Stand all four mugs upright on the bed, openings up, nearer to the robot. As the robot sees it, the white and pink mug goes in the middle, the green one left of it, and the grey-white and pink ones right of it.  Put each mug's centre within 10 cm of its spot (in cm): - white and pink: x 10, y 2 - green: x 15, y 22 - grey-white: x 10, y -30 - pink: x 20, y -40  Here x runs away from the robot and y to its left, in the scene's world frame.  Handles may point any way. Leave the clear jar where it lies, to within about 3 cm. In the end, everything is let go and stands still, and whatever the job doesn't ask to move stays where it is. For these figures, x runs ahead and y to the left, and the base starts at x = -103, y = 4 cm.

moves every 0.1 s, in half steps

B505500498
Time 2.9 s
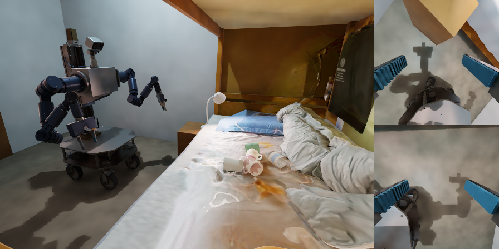C521 R348636515525596489464499407091e290613504 L440633711527596490533481408091e379608695 E500532

B510499493
B515498490
B518498488
B519497487
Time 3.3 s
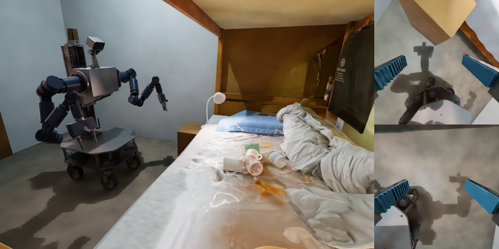C521 R349636513525596488463498407092e290613502 L444633708527596490532481407091e382608692 E500532

B520496487
B520496486
B520496486
B520496486
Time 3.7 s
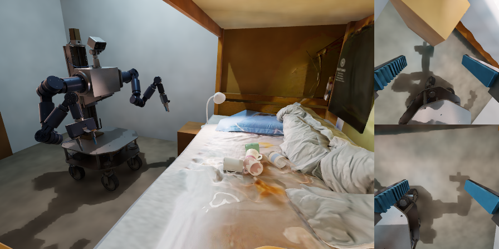C521 R350636509524596488460498408092e291613501 L450633702527596489530481406091e388608688 E500532

B520496487
B520496487
B520496486
B520496486
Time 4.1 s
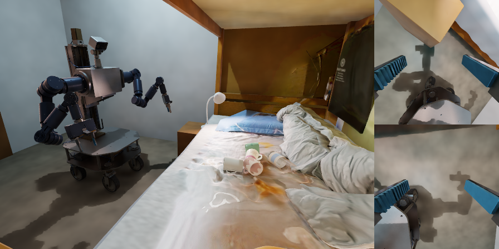C521 R350636506524596487458498409092e292613498 L456633696527596489527481406091e393608683 E500532

B520496486
B520496486
B520496486
B520496486
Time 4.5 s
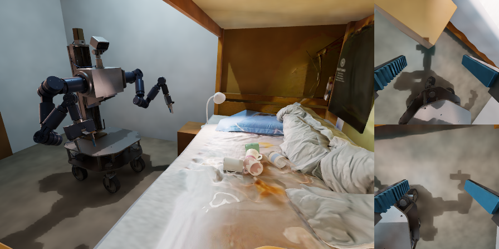C521 R351636502523596487456498410092e292613496 L461633690526596488525481405091e398608679 E500532

B519496487
B519496487
B519496487
B520496486
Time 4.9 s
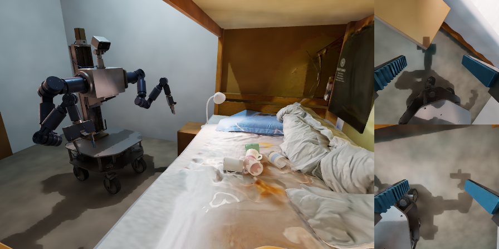C521 R352636499523596486453498412092e292613494 L466633683526596487522481404091e403608674 E500532

B520496486
B520496486
B520496486
B520496486
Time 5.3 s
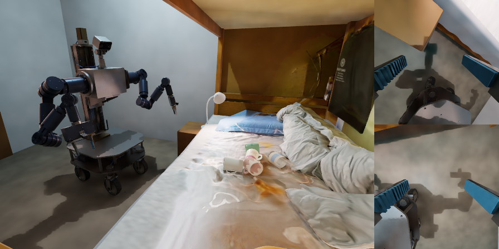C521 R352636495523596485451498413092e293613492 L472633677526596487520481404091e408608669 E500532

B520496487
B520496487
B520496486
B520496486
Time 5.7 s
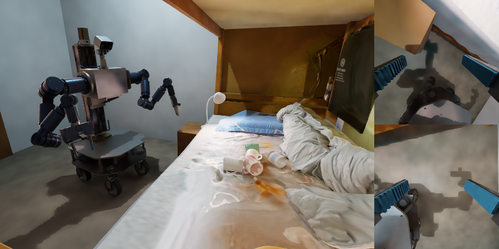C521 R353636491522596485449498414092e293613490 L477633670525596486517481403091e413608664 E500532

B520496486
B520496486
B520496486
B520496486
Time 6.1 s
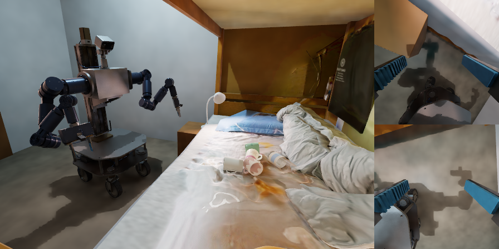C521 R353636488522596484447498415092e293613488 L482633663525596485515481403091e418608658 E500532

B520496487
B520496487
B520496487
B520496486
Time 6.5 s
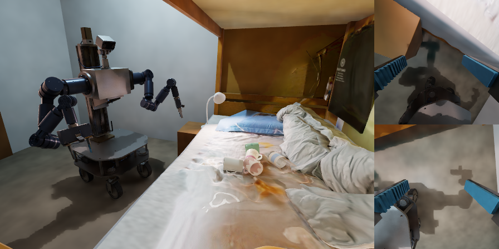C521 R353636484522596484445498417092e294613486 L486633656525596485512481403091e422608653 E500532

B520496486
B520496486
B520496486
B520496486
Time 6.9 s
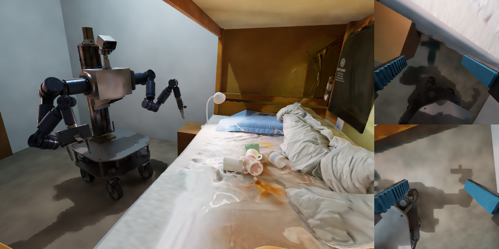C521 R353636480521596483442498418092e294613484 L491633649524596484510481402091e427608648 E500532

B520497486
B520497486
B520497486
B520496487
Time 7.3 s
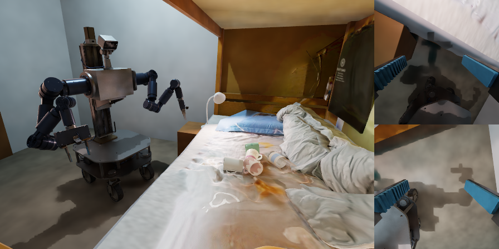C521 R353636477521596483441498420092e294613482 L494633643524596484508481402091e431608643 E500532

B520496487
B520496487
B520496486
B520496486
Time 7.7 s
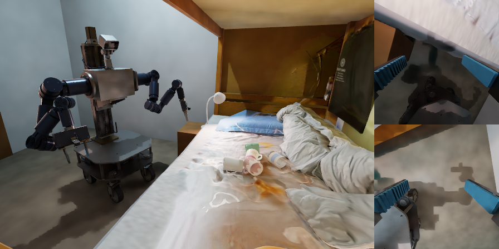C521 R353636473520596482438498421092e294613480 L499633634523596483505481402091e435608636 E500532

B520496486
B520496486
B521496486
B521497486
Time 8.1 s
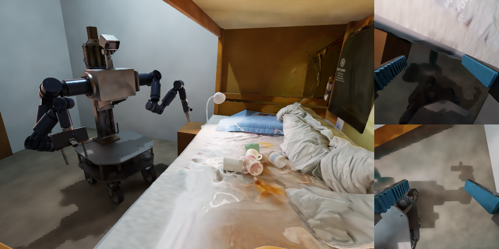C521 R353636470520596482436498423092e294613477 L503633627523596482502481402091e439608631 E500532

B521497486
B520497487
B520496487
B520496486
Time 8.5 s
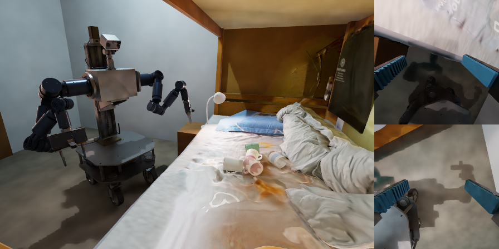C521 R353636466519596481434498425092e294613475 L507633619522596482500481402091e443608625 E500532

B520496486
B520496486
B520496486
B520496486
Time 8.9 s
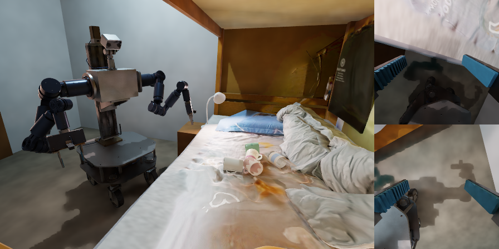C521 R352636462519596481432498426092e294613473 L510633612522596481497481402091e447608619 E500532

B520497486
B520497487
B520497487
B520496487
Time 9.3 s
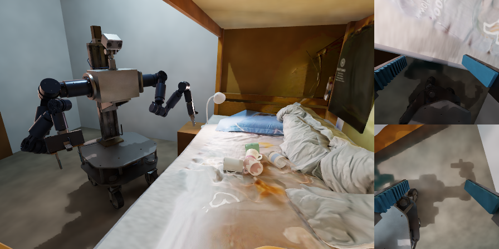C521 R352636459518596480431498428092e294613471 L514633604521596481495481402091e450608613 E500532

B521496486
B521496486
B521496486
B520497486
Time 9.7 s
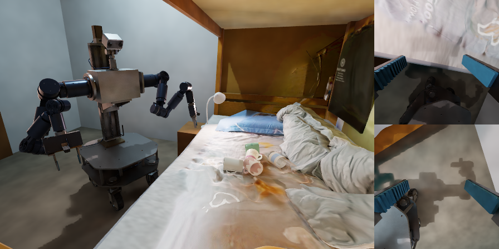C521 R351636455518596480429498430092e294613469 L517633596521596480492481402091e454608606 E500532

B520497486
B520497486
B520497486
B520496487
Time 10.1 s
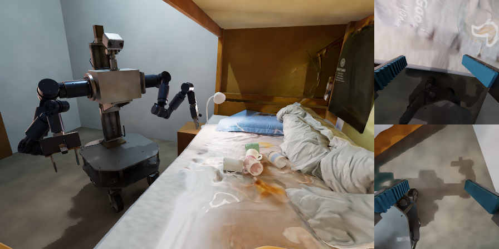C521 R351636452517596479427498432092e293613467 L520633588520596480490481402091e457608600 E500532

B520496487
B521496487
B521497486
B521497486
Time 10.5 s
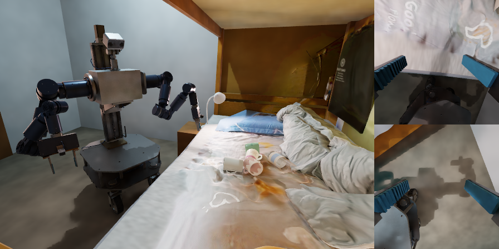C521 R350636448517596479425498434092e293613465 L523633580520596479487481403091e460608594 E500532

B520497486
B520496486
B520496486
B520496486
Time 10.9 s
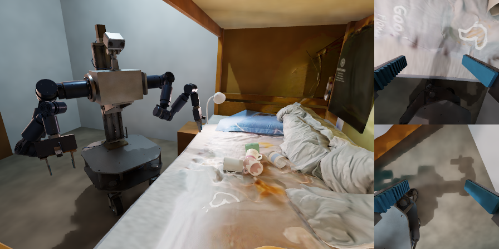C521 R349636445516596478423498436092e293613463 L525633572519596479485481403091e463608587 E500532

B521497486
B521497487
B521497487
B520497487
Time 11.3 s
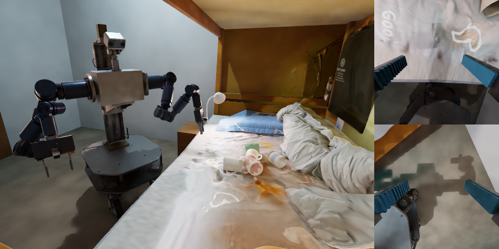C521 R349636441516596478422498438092e292613461 L528633564519596478482481403091e466608581 E500532

B520497486
B520497486
B520496486
B520496486
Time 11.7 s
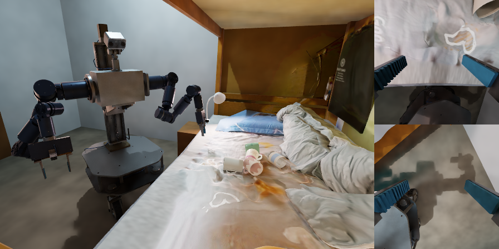C521 R347636438515596477420498440092e292613459 L530633556518596478480481404091e468608574 E500532

B520496486
B521497486
B521497487
B521497487
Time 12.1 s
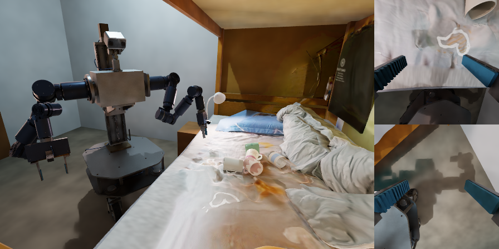C521 R346636434514596477419498442092e291613457 L532633548518596477477481404091e471608568 E500532

B521497487
B520497487
B520497486
B520497486
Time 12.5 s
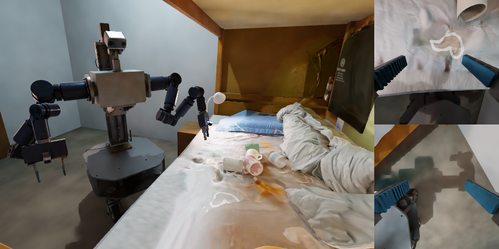C521 R346636431514596477418498443092e291613455 L533633541517596477475481405091e473608562 E500532

B520497486
B520497486
B521497486
B521497486
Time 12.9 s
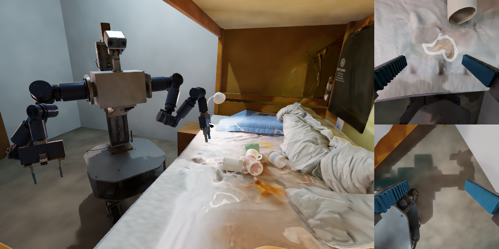C521 R344636427513596476416498446092e290613453 L535633532516596476472481406091e475608555 E500532

B521496486
B521496487
B520496487
B520497487
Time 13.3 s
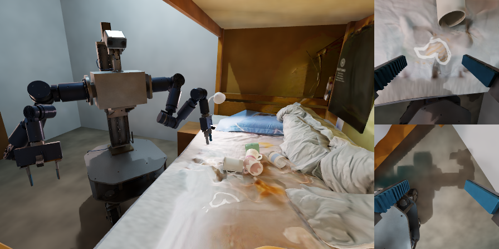C521 R343636424513596476415498448092e290613451 L536633523516596476470481406091e477608548 E500532

B520497486
B520497486
B521497486
B521497486
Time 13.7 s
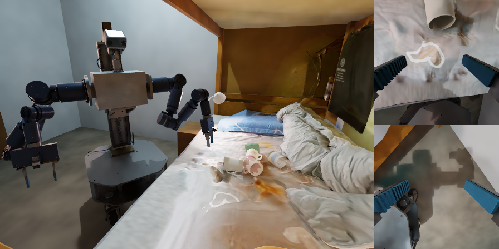C521 R341636421512596476413498450092e289613449 L537633515515596475468481407091e479608541 E500532

B521497486
B521497486
B520497486
B520497486
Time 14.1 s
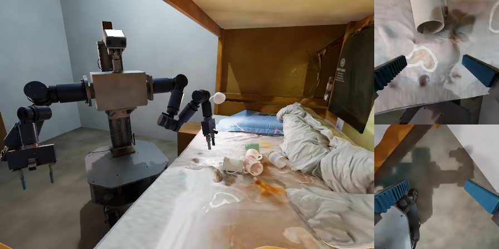C521 R340636417511596475412498453092e288613447 L538633507514596475465481408091e480608534 E500532

B520497487
B520497487
B521497487
B521497486
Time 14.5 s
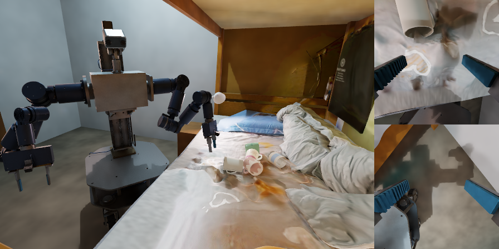C521 R338636414511596475411498455092e287613445 L539633498514596475463481409091e482608527 E500532

B521497486
B521497486
B520497486
B520497486
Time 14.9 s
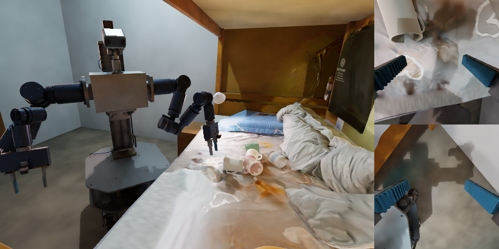C521 R337636411510596475410498457092e287613443 L539633490513596474460481410091e483608520 E500532

B520497486
B520497486
B521497486
B516498490
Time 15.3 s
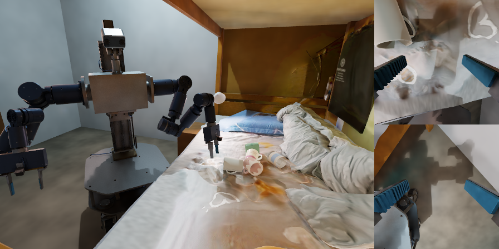C521 R335636408509596475409498460092e286613441 L539633482513596474458481411091e484608514 E500532

B511499494
B506499496
hold
hold
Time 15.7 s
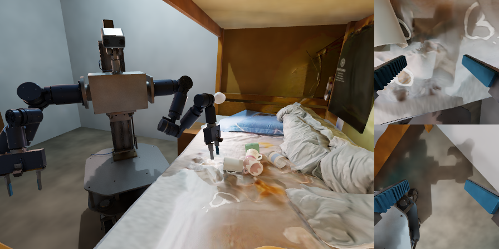C521 R334636407509596475408498460092e285613441 L539633479512596474457481411091e484608511 E501533

hold
hold
E800551
E800551
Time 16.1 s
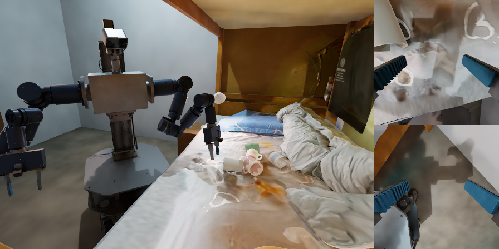C521 R334636407509596475408498460092e285613441 L539633479512596474457481411091e484608511 E515539

E753517
E684501
E612501
E541501
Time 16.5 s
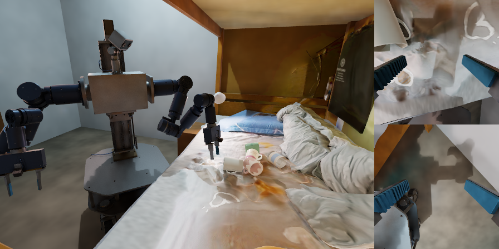C521 R334636407509596475408498460092e285613441 L539633479512596474457481411091e484608511 E559542

E506500
hold
hold
L510500501502504500500
L518502500504508500500
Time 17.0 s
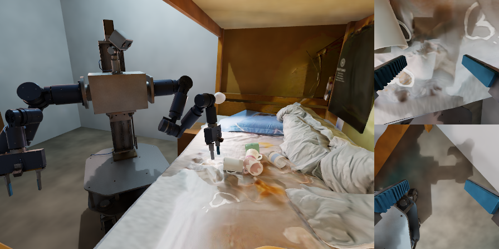C521 R334636407509596475408498460092e285613441 L541633479512596475455482412091e487608511 E560542

L538500503508516497500
L556500503512522497500
L577500504516528499500
L589498505518534498500
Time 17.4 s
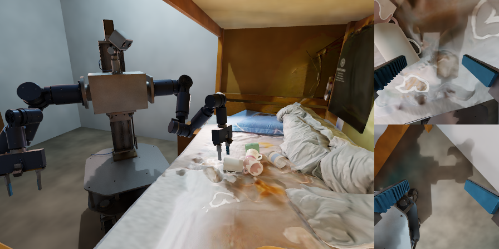C521 R334636407509596475408498460092e285613441 L554634479509598483438492422091e503606510 E560542

L601496506518540498500
L607500507520542500500e602456499
L609502509518542502500e598446502
L609502507518542504500
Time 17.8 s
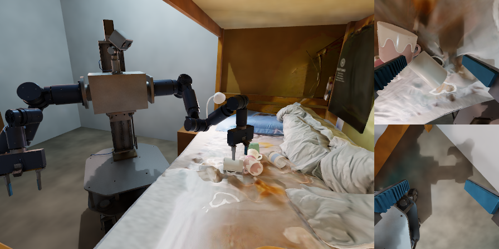C521 R334636407509596475408498460092e285613441 L577635481503600496416500446091e525596511 E560542

L603504507516540505500
L595508506514536505500
L581506505512530505500
L567504504510526505500
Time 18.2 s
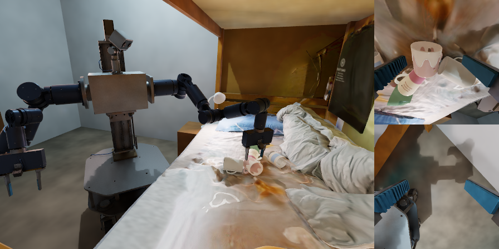C521 R334636407509596475408498460092e285613441 L595637482499600507404501471091e543583514 E560542

L544504502506516503500
L528502502502508502500
L512500501
hold
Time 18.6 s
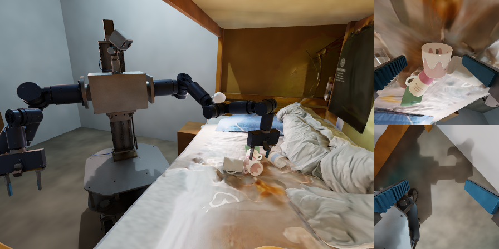C521 R334636407509596475408498460092e285613441 L601637482498600508403500477091e548575515 E560542

hold
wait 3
L498508500502502496500
L494516503503504494500
L488534505505506494500
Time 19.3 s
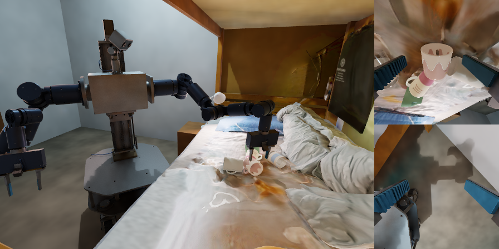C521 R334636407509596475408498460092e285613441 L600639482502600510402504479091e546579515 E560542

L487546507507506491500
L491556509505504494500
L497558508
L501552506
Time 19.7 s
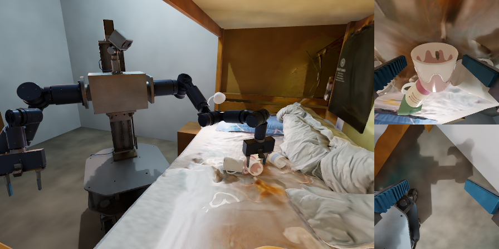C521 R334636407509596475408498460092e285613441 L599650484506599513402508482091e542587517 E560542

L503546506
L502532504
L500518502
L500508502500500500460
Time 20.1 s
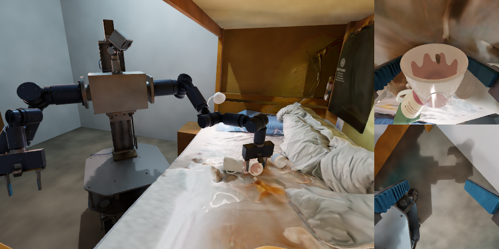C521 R334636407509596475408498460092e285613441 L599656485506599513402508482087e542589518 E560542

L500504502500500500460
L500502500500500500460
L500502500500500500460
L500502500500500500460
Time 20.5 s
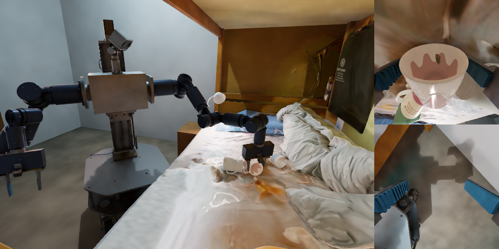C521 R334636407509596475408498460092e285613441 L599656485506599513402508482082e542589518 E560542

hold
L500492500
L500482500
L500462500
L500446500
L498436498498500500490
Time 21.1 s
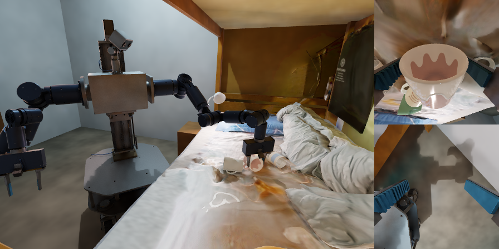C521 R334636407509596475408498460092e285613441 L598648485505599513402508482082e542587517 E560542

L496428494494500501490
L487428487488502501490
L478432480482504502490
L468446473474506502490
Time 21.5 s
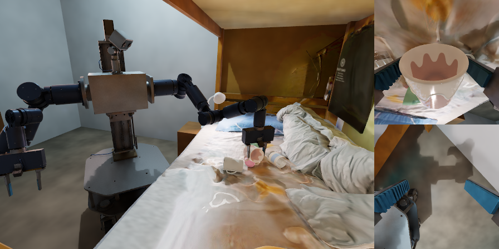C521 R334636407509596475408498460092e285613441 L595632481505600501401506484082e541586515 E560542

L461458467470506503490
L453480462464506505490
L446494454458508504490
L440500451454510502490
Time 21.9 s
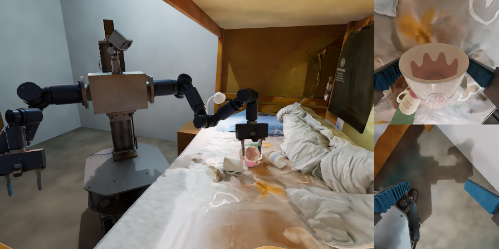C521 R334636407509596475408498460092e285613441 L585627472502596471401499489082e533594515 E560542

L437502447452510502490
L435502445450508502490
L431500444448510502490
L431502446448510500490
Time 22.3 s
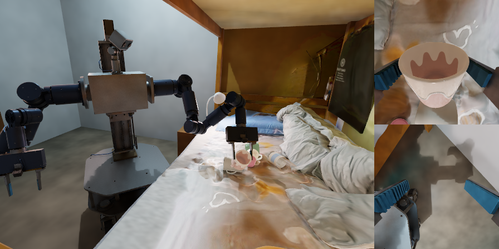C521 R334636407509596475408498460092e285613441 L570627460498578437400496498082e517606516 E560542

L433502445448508500490
L435504449452506500490
L440508451454506500490
L446514456456504500490
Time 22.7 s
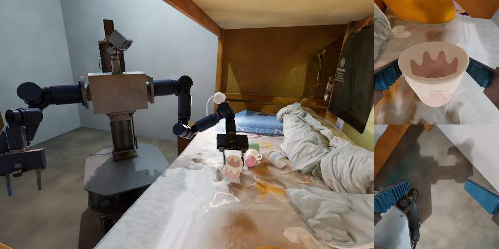C521 R334636407509596475408498460092e285613441 L557628448494549413400498505082e498613520 E560542

L450516460460502501490
L455520468468504501490
L464520473474502500490
L476518480480500500490
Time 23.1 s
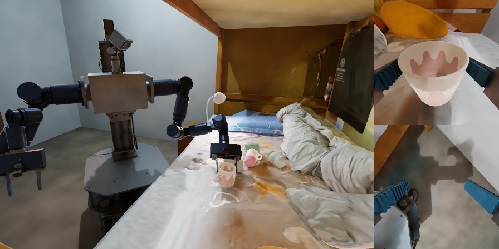C521 R334636407509596475408498460092e285613441 L548632441493527404400501508082e487617524 E560542

L483514487486502501490e486512521
L490508495494502501490e496510518
L498506498
hold
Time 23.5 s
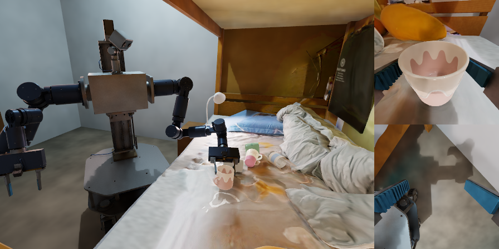C521 R334636407509596475408498460092e285613441 L547634440492523403400501508082e485618527 E560542

hold
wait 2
L500506500
L498512500
L498522502502498498490
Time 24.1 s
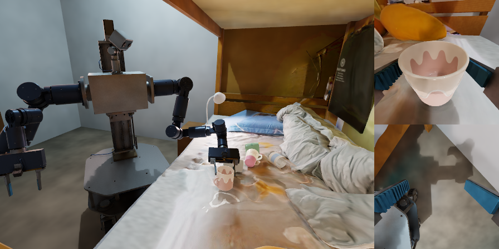C521 R334636407509596475408498460092e285613441 L547635440492523403400501508082e485618527 E560542

L500530502
L498524502
L498516500
L500510500502500500514e505510516
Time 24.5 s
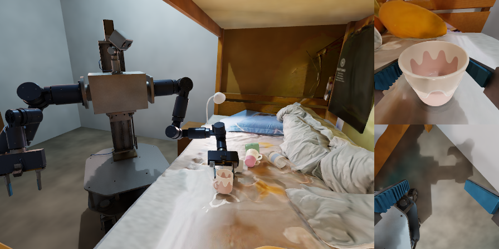C521 R334636407509596475408498460092e285613441 L546640440493524403400502508082e484619529 E560542

L500504500502500498510e505510516
L500504502500500498508
hold
hold
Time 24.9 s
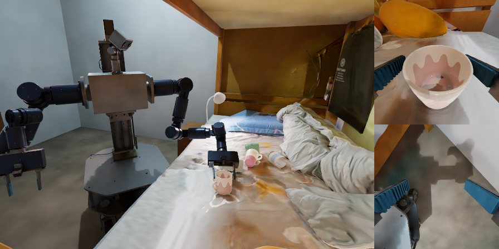C521 R334636407509596475408498460092e285613441 L546640440493524403400503508092e485620531 E560542

hold
L501498510
L502494520
L503488538
L502484552
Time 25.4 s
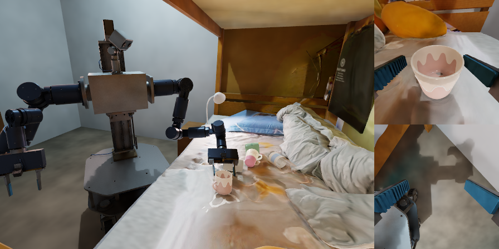C521 R334636407509596475408498460092e285613441 L547638446493524403400503508092e485621533 E560542

L505472554
L505462554502502498500
L506460542505504492500e518510521
L509462529509504485500
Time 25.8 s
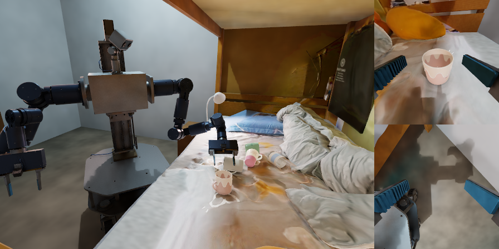C521 R334636407509596475408498460092e285613441 L548630456493527404401507509092e488623537 E560542

L512478527514506477500
L514490527518508470500
L519498533523512466500
L521502536527516462500
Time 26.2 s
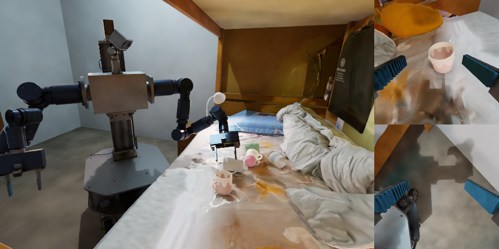C521 R334636407509596475408498460092e285613441 L552628463494543410406527520092e496624540 E560542

L524502542528520457500
L526504546532524455500
L528504548534530453500
L530502550534532453500
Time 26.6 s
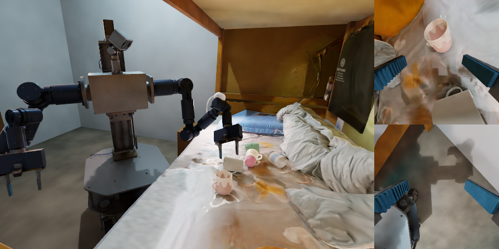C521 R334636407509596475408498460092e285613441 L557629473495565425427549547092e513623546 E560542

L531506552536536457500e586478519
L533510553539540459500e588472521
L533512551537542463500
L529516552537542467500
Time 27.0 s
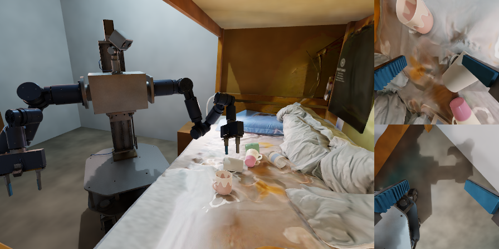C521 R334636407509596475408498460092e285613441 L564631484498585447463548579092e531617552 E560542

L528518548536542471500
L526520544532542477500
L524520540529538481500
L521520536527534484500e553462536
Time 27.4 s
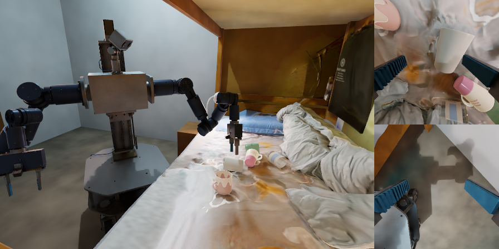C521 R334636407509596475408498460092e285613441 L569635493501595469498531595092e543610557 E560542

L517518531523528490500e547464534
L514518527519524492500
L511514517512516495500
L507510509508510497500
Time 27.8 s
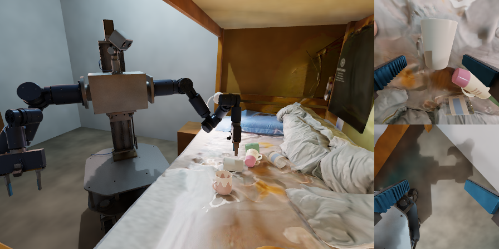C521 R334636407509596475408498460092e285613441 L572638498501598481514519597092e549605561 E560542

L503506506504504498500e513486515
Le511488517
hold
hold
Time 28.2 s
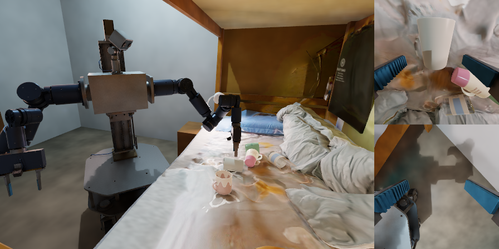C521 R334636407509596475408498460092e285613441 L572639499502598482516517597092e551603564 E560542

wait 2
L498510500500500496500
L494518499499500492500
L492534499499502490500
L492546497497502488500
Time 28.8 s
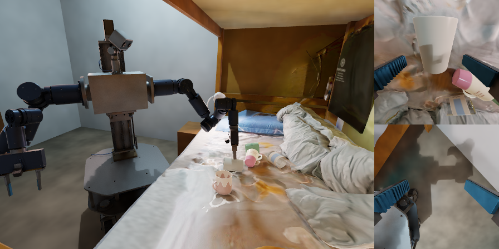C521 R334636407509596475408498460092e285613441 L571644498508598481517517597092e548606566 E560542

L495554494499500492500
L501558492500500496500
L503552492
L503546494
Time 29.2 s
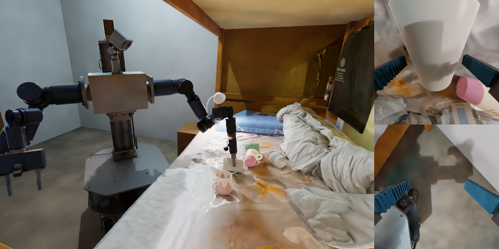C521 R334636407509596475408498460092e285613441 L571655496511597480518518597092e544610570 E560542

L504530496
L502518498
L500508498500500500460
L500502498500500500460
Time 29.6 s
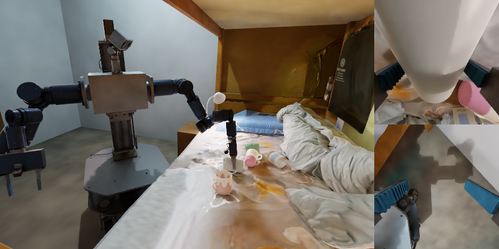C521 R334636407509596475408498460092e285613441 L571659496511597480518518597075e542611570 E560542

L500502500500500500460
L500502500500500500460
L500500500500500500460
hold
L500494500
L500486500
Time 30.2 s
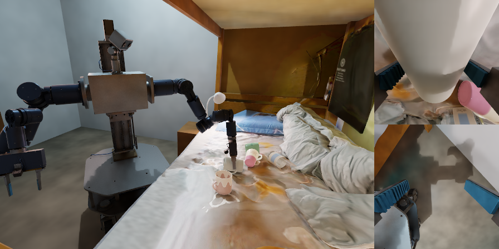C521 R334636407509596475408498460092e285613441 L571658496511597480518518597075e543611570 E560542

L500472500
L500458500
L498454496496496502490
L494454495492490505490
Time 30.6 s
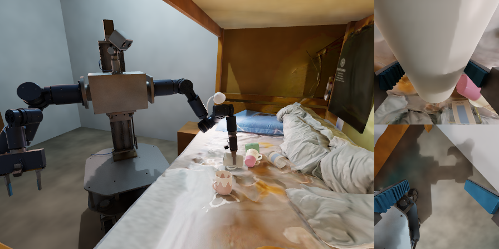C521 R334636407509596475408498460092e285613441 L571650495510597479515520597075e544610568 E560542

L489462491485486509490
L485472487481482514490
L479484484477478518490
L474496482474474520490
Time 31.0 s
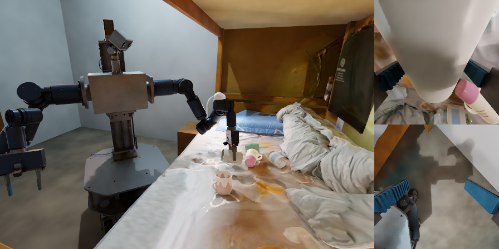C521 R334636407509596475408498461092e285613441 L567644492504594465497535594075e539613567 E560542

L472500478472470526490
L470500477471470531490
L466500477469468535490
L464500475467466541490e418538483
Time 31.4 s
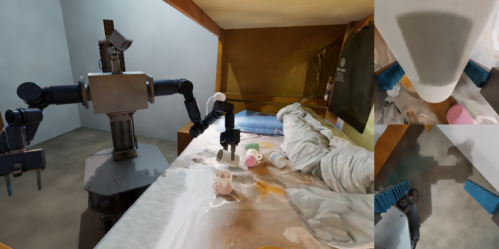C521 R334636407509596475408498461092e285613441 L560644487493582444465551579075e526621567 E560542

L464500473468468545490e422532477
L462500473470470549490
L464498473472472551490
L464498473472476551490
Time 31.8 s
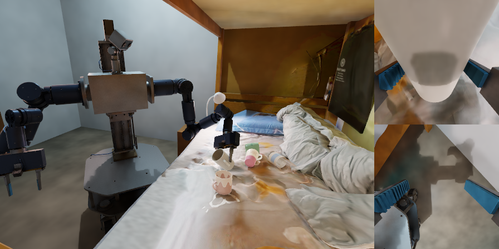C521 R334636407509596475408498461092e285613441 L552644481481562424431546555075e511626563 E560542

L466498475474480550490
L466498475476482550490
L470500477480486548490
L472502480482490546490
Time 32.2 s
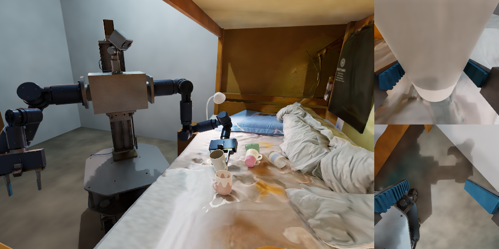C521 R334636407509596475408498461092e285613441 L545644476472540413411523539075e502627560 E560542

L477500484483492540490
L479500486487494535490
L483500487490498527490
L487500489492498521490
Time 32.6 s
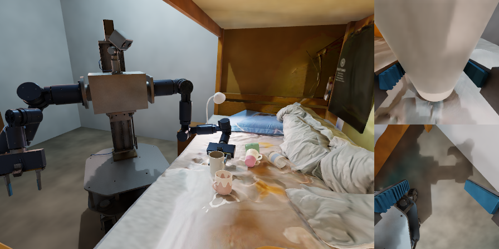C521 R334636407509596475408498461092e285613441 L540644473467524409406505535075e499627558 E560542

L494500495495498512490
L498500498499500506490
hold
hold
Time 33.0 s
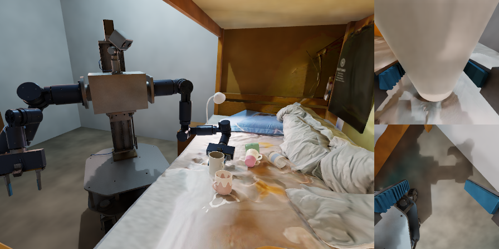C521 R334636407509596475408498461092e285613441 L540644473467521408406501534075e499627557 E560542

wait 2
L500506500
L500512500
L498520500502500498490
L498528500
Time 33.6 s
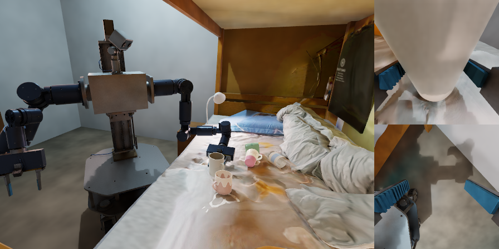C521 R334636407509596475408498461092e285613441 L540647473467521408406501534075e499627557 E560542

L500522500
L500516500
L500508500500500500517
L500504500500500500517
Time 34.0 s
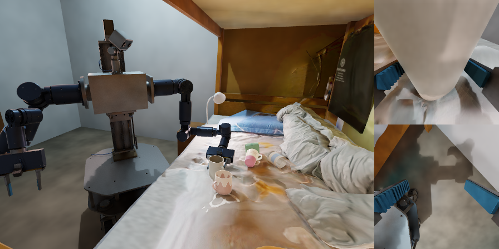C521 R334636407509596475408498461092e285613441 L540650473467522408406501534085e499627558 E560542

L500502500500500500512
hold
hold
hold
L503498510
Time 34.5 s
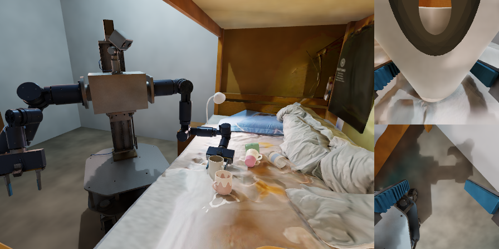C521 R334636407509596475408498461092e285613441 L540650473467522408406501534092e499627558 E560542

L508496519
L513490535
L518484549
L519464553
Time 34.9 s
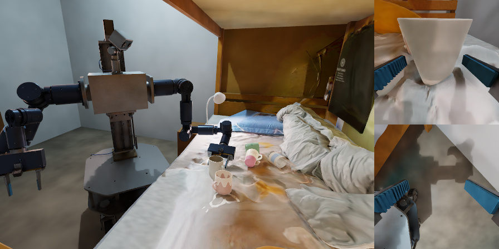C521 R334636407509596475408498461092e285613441 L543646481467522408406501534092e501627562 E560542

L516446549
L515436537504498502500
L516430527506498503500
L522440526513498507500
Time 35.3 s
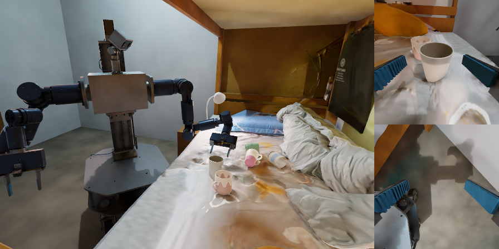C521 R334636407509596475408498461092e285613441 L547633489468525409405496532092e506626566 E560542

L528450528519498512500
L537470537526496518500
L546488544532492521500
L555498553538488525500e570474516
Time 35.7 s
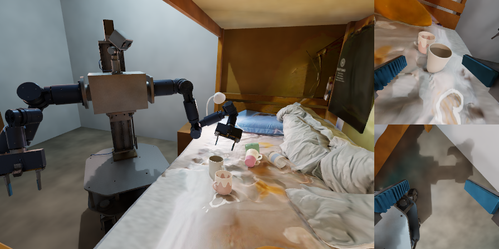C521 R334636407509596475408498461092e285613441 L555627497467539414407474524092e519622571 E560542

L560502561542486526500e578466519
L568500566547482528500
L572502570551478528500
L577502574553474528500
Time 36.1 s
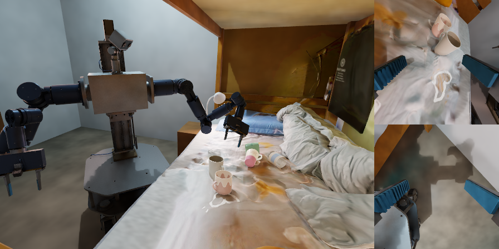C521 R334636407509596475408498461092e285613441 L570627512468561427414449495092e536613576 E560542

L579502577555470527500
L579506579554466523500
L581508579554464521500
L579514577552460518500e553426534
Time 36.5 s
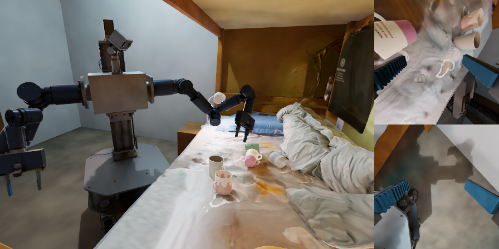C521 R334636407509596475408498461092e285613441 L588629529472581449433445451092e551598582 E560542

L577516576549460514500e545430528
L571520572545462510500
L566520567543460506500
L559522559537464505500
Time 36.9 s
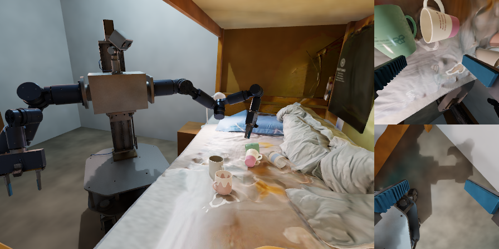C521 R334636407509596475408498461092e285613441 L602634545477593471457463417092e559585585 E560542

L555522553532468503500
L546520544528472500500
L537518535522478498500
L524516526514484501500
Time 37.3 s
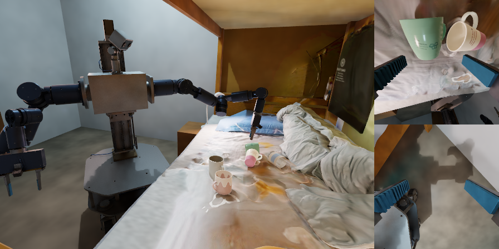C521 R334636407509596475408498461092e285613441 L611638554480597485475480405092e563578584 E560542

L517512517510490499500
L509508507506496499500
L502506502
hold
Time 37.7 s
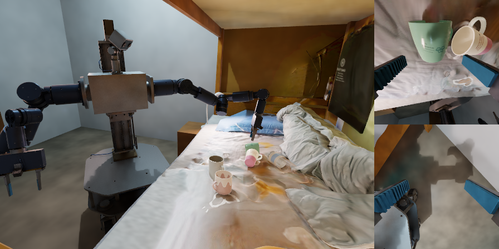C521 R334636407509596475408498461092e285613441 L613640555481597488478484404092e563577583 E560542

hold
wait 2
L502508502500498498500
L502516502
L500534502498496498500
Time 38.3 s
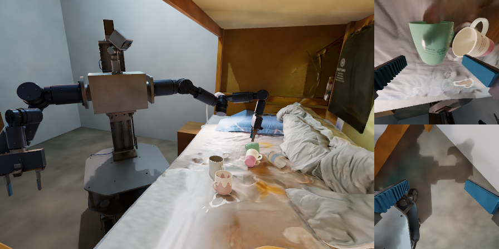C521 R334636407509596475408498461092e285613441 L613643555482598487479484404092e563579584 E560542

L500548502498496496500
L494556499
L489558493
L491554493
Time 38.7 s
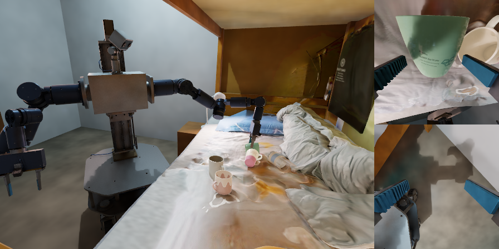C521 R334636407509596475408498461092e285613441 L613654554484598486480483403092e560585584 E560542

L491550493
L494536495
L496524498
L498512500500500500460
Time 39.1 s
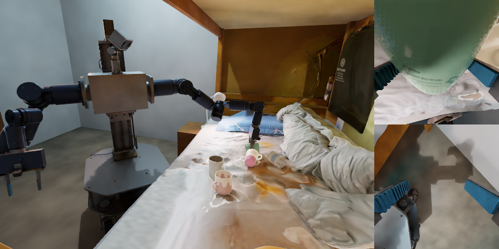C521 R334636407509596475408498461092e285613441 L611661553484598486480483403085e558588583 E560542

L498504500500500500460
L500502500500500500460
L500502500500500500460
L500500500500500500460
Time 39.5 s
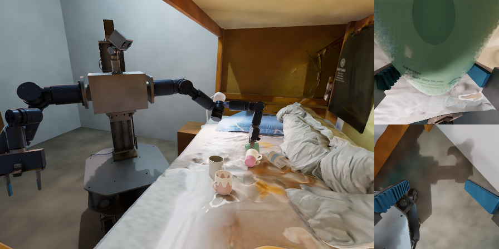C521 R334636407509596475408498461092e285613441 L611661553484598486480483404079e558588583 E560542

hold
L500494500
L500486500
L498474500
L498464502
L497462508495502492490
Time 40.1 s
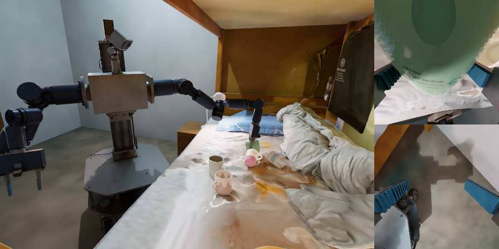C521 R334636407509596475408498461092e285613441 L611655554485598486479483404079e557588585 E560542

L493460513491502487490
L486472521488502483490
L482482526486504477490
L477494534483506469490
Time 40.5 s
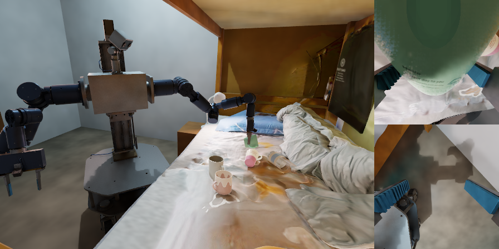C521 R334636407509596475408498461092e285613441 L608649558501597476472477407079e546598593 E560542

L475502538483506465490
L472504545483506461490
L470502547480506458490e373574513
L468502549480504454490e363568498
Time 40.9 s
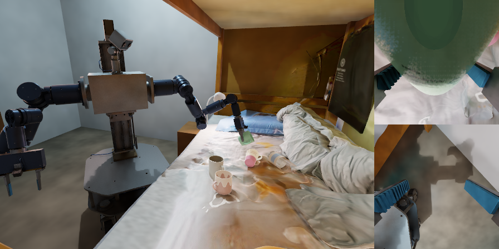C521 R334636407509596475408498461092e285613441 L603648567529588461459475412079e521613598 E560542

L468502547480504452490
L466502549482504451490
L464502549482502451490
L468504547484500451490
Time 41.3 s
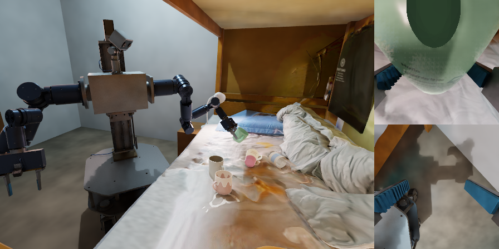C521 R334636407509596475408498461092e285613441 L596648577557564449446483418079e493622594 E560542

L470506547486498453490
L471512541486498459490
L475514536487498463490
L479514532489496467490
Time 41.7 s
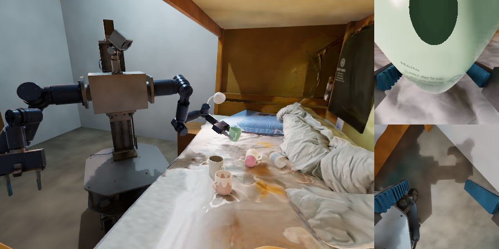C521 R334636407509596475408498461092e285613441 L590651586574539445442494419078e480623588 E560542

L482514528491496471490
L488514519494498480490
L491510513495498486490
L495506506497498492490
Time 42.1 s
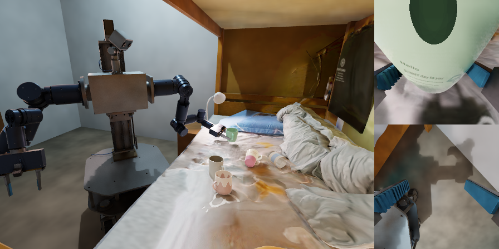C521 R334636407509596475408498461092e285613441 L588654590580526445443500418078e478624585 E560542

L498502502
hold
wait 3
L500506500
L500512500502500502490
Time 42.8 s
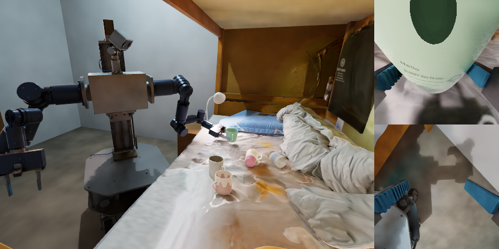C521 R334636407509596475408498461092e285613441 L588654591580525445444500417078e478624585 E560542

L500520500504500502490
L500526500504500502490
L500520500
L500514500
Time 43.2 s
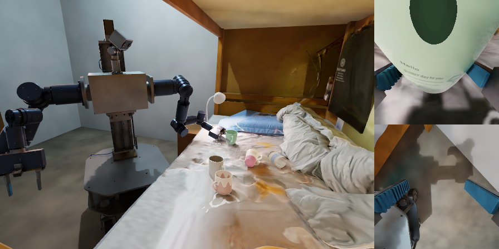C521 R334636407509596475408498461092e285613441 L587659591580527446443501418078e479624585 E560542

L500508500500500502514
L500504500500500502514
L500502502500500500510
hold
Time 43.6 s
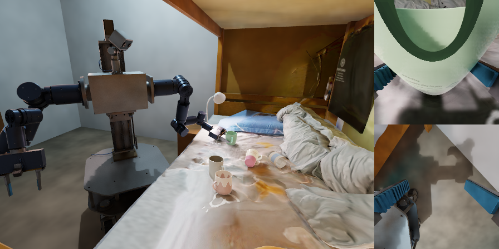C521 R334636407509596475408498461092e285613441 L587660591579528446443501418092e479624585 E560542

hold
hold
L492498505
L483494512
L468488521
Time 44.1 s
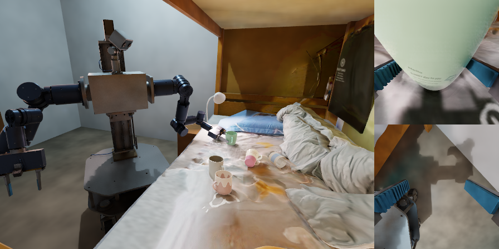C521 R334636407509596475408498461092e285613441 L585659592579528446443500418092e478623586 E560542

L458480530
L457460532
L458444530
L475436512504504502500
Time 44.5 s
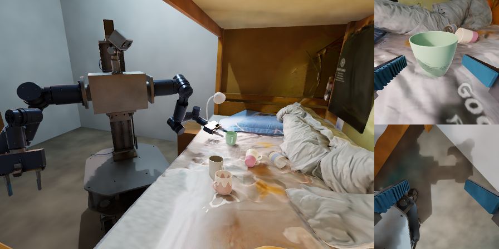C521 R334636407509596475408498461092e285613441 L577649598579528445443501418092e472621589 E560542

L490430495508506501500
L504440476516510503500
L516450456522516504500
L523472440528524504500
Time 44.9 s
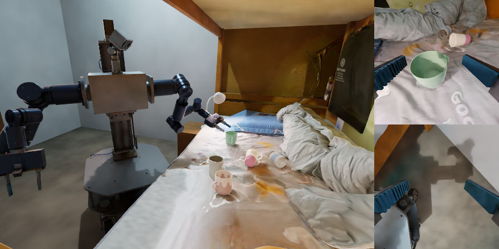C521 R334636407509596475408498460092e285613441 L578636592573537442435510425092e472620593 E560542

L528490429532530503500
L533498419535536505500
L536502409537540507500
L540502402537546505500
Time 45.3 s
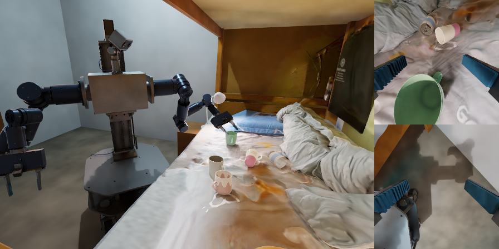C521 R334636407509596475408498460092e285613441 L586636573553556436416523451092e486618601 E560542

L542502400537552505500
L541506398535554505500e643474524
L541510398530554503500e649466505
L542512400526554504500
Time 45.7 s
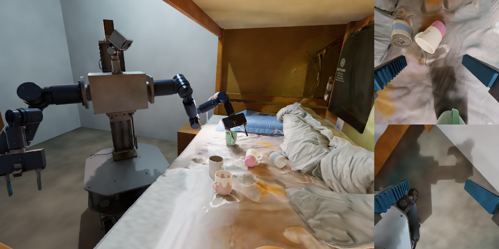C521 R334636407509596475408498460092e285613441 L594638550524574437404526495092e515611606 E560542

L540516406522554504500
L535516417516548505500
L532518423512542505500
L527518437510536505500
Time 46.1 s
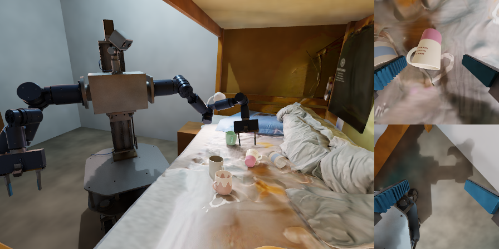C521 R334636407509596475408498460092e285613441 L601643533498582443408521533092e541599600 E560542

L522514450506530505500e572458450
L515510465504518502500e545476458
L510506477502510502500
L505504490
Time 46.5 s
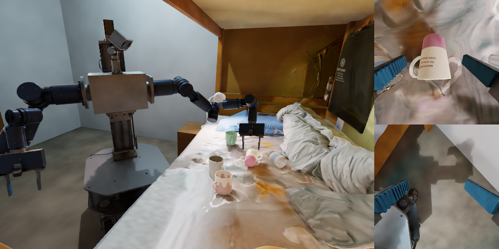C521 R334636407509596475408498461092e285613441 L604646526489583446413517545092e551593593 E560542

L502500496
hold
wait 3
L499506494500500502500
L499512488501500506500
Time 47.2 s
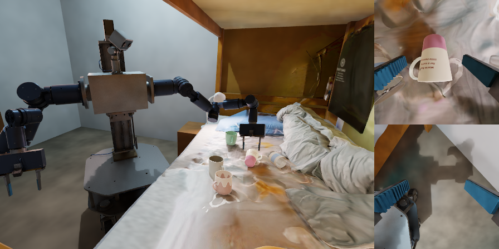C521 R334636407509596475408498461092e285613441 L604647525487583446412516545092e551593592 E560542

L496522478501498508500
L495532470501498508500
L491542467
L489546467
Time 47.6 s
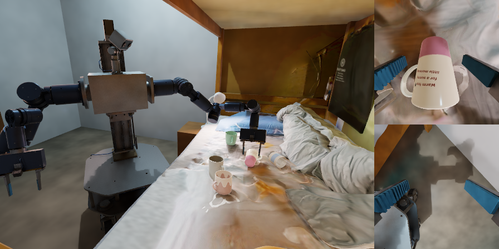C521 R334636407509596475408498461092e285613441 L602654518484583446411512545092e553594588 E560542

L489544471
L492540473
L494528480
L497518488
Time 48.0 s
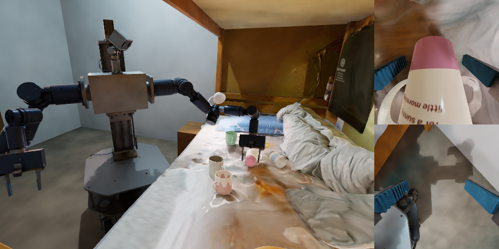C521 R334636407509596475408498461092e285613441 L601662514484583446411512545092e552597585 E560542

L497510494500500502460e499508486
L500504498500500502460e499506490
L500500498500500500460
L500500500500500500460
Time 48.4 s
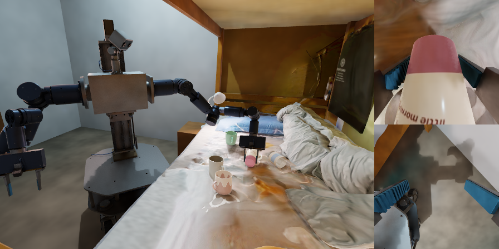C521 R334636407509596475408498461092e285613441 L601663513484583446411511545066e552597583 E560542

L500500500500500500460
L500500500500500500460
hold
L500494500
L500486500
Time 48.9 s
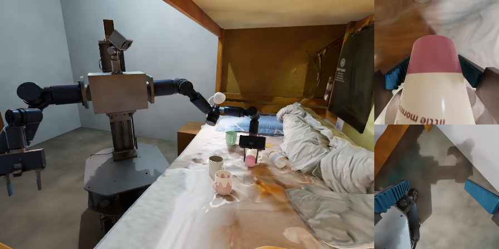C521 R334636407509596475408498461092e285613441 L601662513483583446411511545066e552597584 E560542

L500474500
L498464502
L493460509508498499490
L489462515516498501490
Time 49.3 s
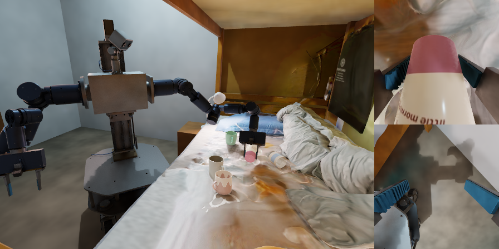C521 R334636407509596475408498461092e285613441 L600654514484585449411509544066e553595586 E560542

L484472523522498500490
L479480530526496498490
L471492537534494497490
L467502541540494499490e508492499
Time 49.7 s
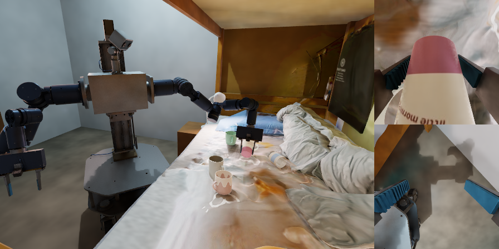C521 R334636407509596475408498461092e285613441 L594650521486594469409500541066e555591588 E560542

L464502547544494496490e509492493
L460500550546490494490
L458500554549490492490
L459500556551490492490
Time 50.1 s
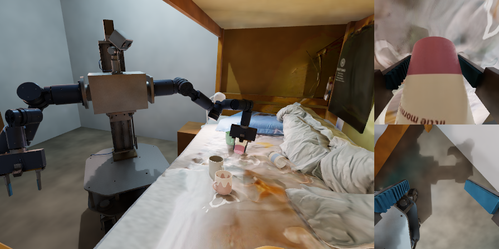C521 R334636407509596475408498461092e285613441 L585651532491600505405490531066e558588585 E560542

L459498556551490490490
L457498556551490488490
L457500556551492488490
L458502554549492488490
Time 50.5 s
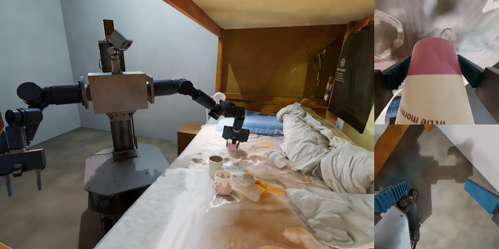C521 R334636407509596475408498460092e285613441 L575651545498590543402489518066e562586578 E560542

L462506547545494486490
L464512543541494484490
L467516537537496487490e501510462
L471518533533496489490e503504464
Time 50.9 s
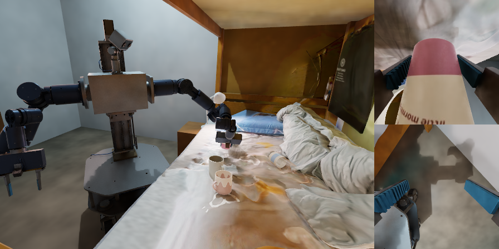C521 R334636407509596475408498460092e285613441 L568653554504573568401496511066e562590569 E560542

L478518528525496490490
L482518522519498492490
L487516513514500495490e504496482
L493512507508500497490e513482483
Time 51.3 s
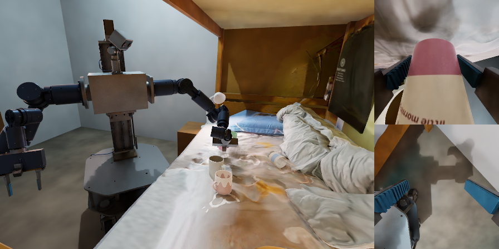C521 R334636407509596475408498461092e285613441 L564657558507563577400500509066e561592564 E560542

L500504504
hold
hold
Le508486495
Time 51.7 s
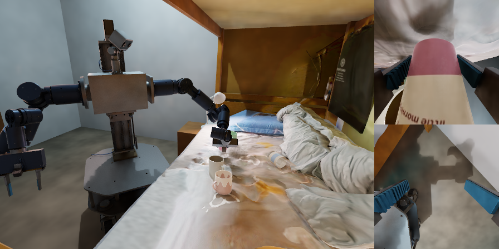C521 R334636407509596475408498461092e285613441 L564657558507562578400500509066e562590563 E560542

Le508486495
hold
hold
hold
L498506498
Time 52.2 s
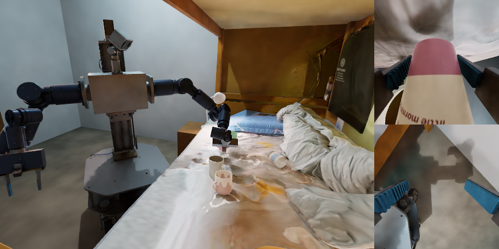C521 R334636407509596475408498461092e285613441 L564658558507562578400500509066e563589563 E560542

L498514498498500500490
L500522498
L500526498496500500490e506492496
L500522498e508488495
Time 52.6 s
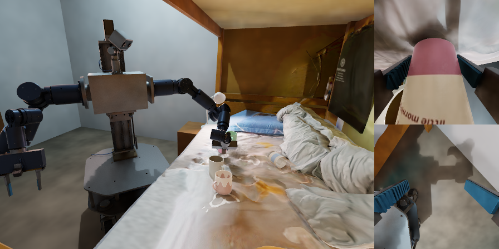C521 R334636407509596475408498461092e285613441 L564662558507564576400500509066e563589562 E560542

L502514500
L500508500500500500527
L498504500500500500527
L500502500500500500520
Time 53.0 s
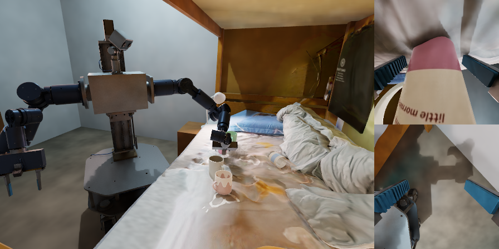C521 R334636407509596475408498461092e285613441 L564664558507564576400500509092e563589562 E560542

hold
hold
hold
L499494492
L499486484
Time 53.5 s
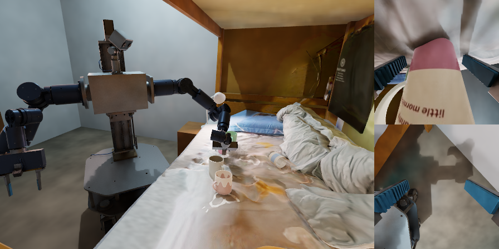C521 R334636407509596475408498460092e285613441 L564663557507564576400500509092e563589561 E560542

L497472468
L496458456
L496434452
L496414452e517456460
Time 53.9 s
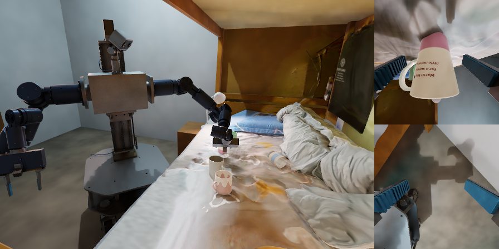C521 R334636407509596475408498460092e285613441 L563651548507564577400500509092e564586555 E560542

L497406464e524442470
L500402476
L501414490
L502426498
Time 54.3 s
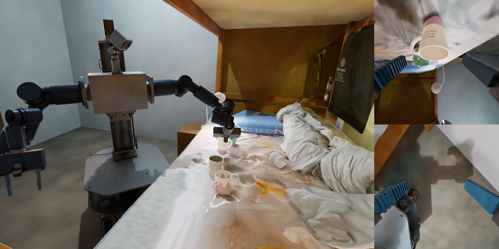C521 R334636407509596475408498461092e285613441 L562632544507564576400500509092e567576551 E560542

L502446498e516448497
L500466500e516448495
L502482500
hold
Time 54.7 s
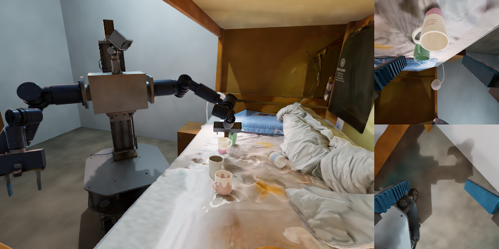C521 R334636407509596475408498461092e285613441 L563625543507564576400500509092e570569550 E560542

hold
hold
hold
hold
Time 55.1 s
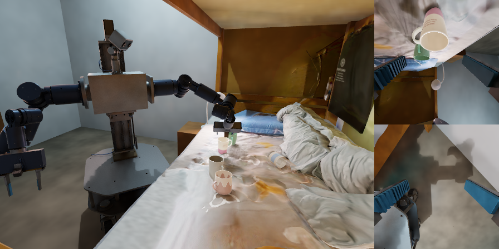C521 R334636407509596475408498461092e285613441 L563625543507564576400500509092e570569550 E560542

hold
hold
hold
hold
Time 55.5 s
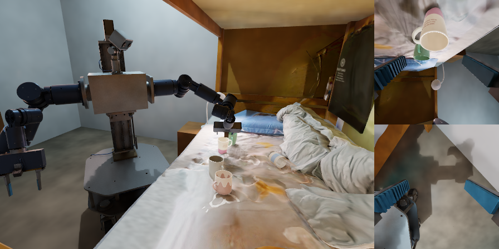C521 R334636407509596475408498461092e285613441 L563625543507564576400500509092e570569550 E560542

hold
hold
hold
hold
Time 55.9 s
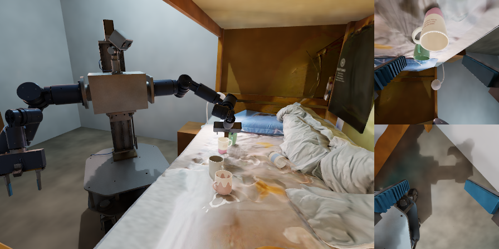C521 R334636407509596475408498461092e285613441 L563625543507564576400500509092e570569550 E560542

done
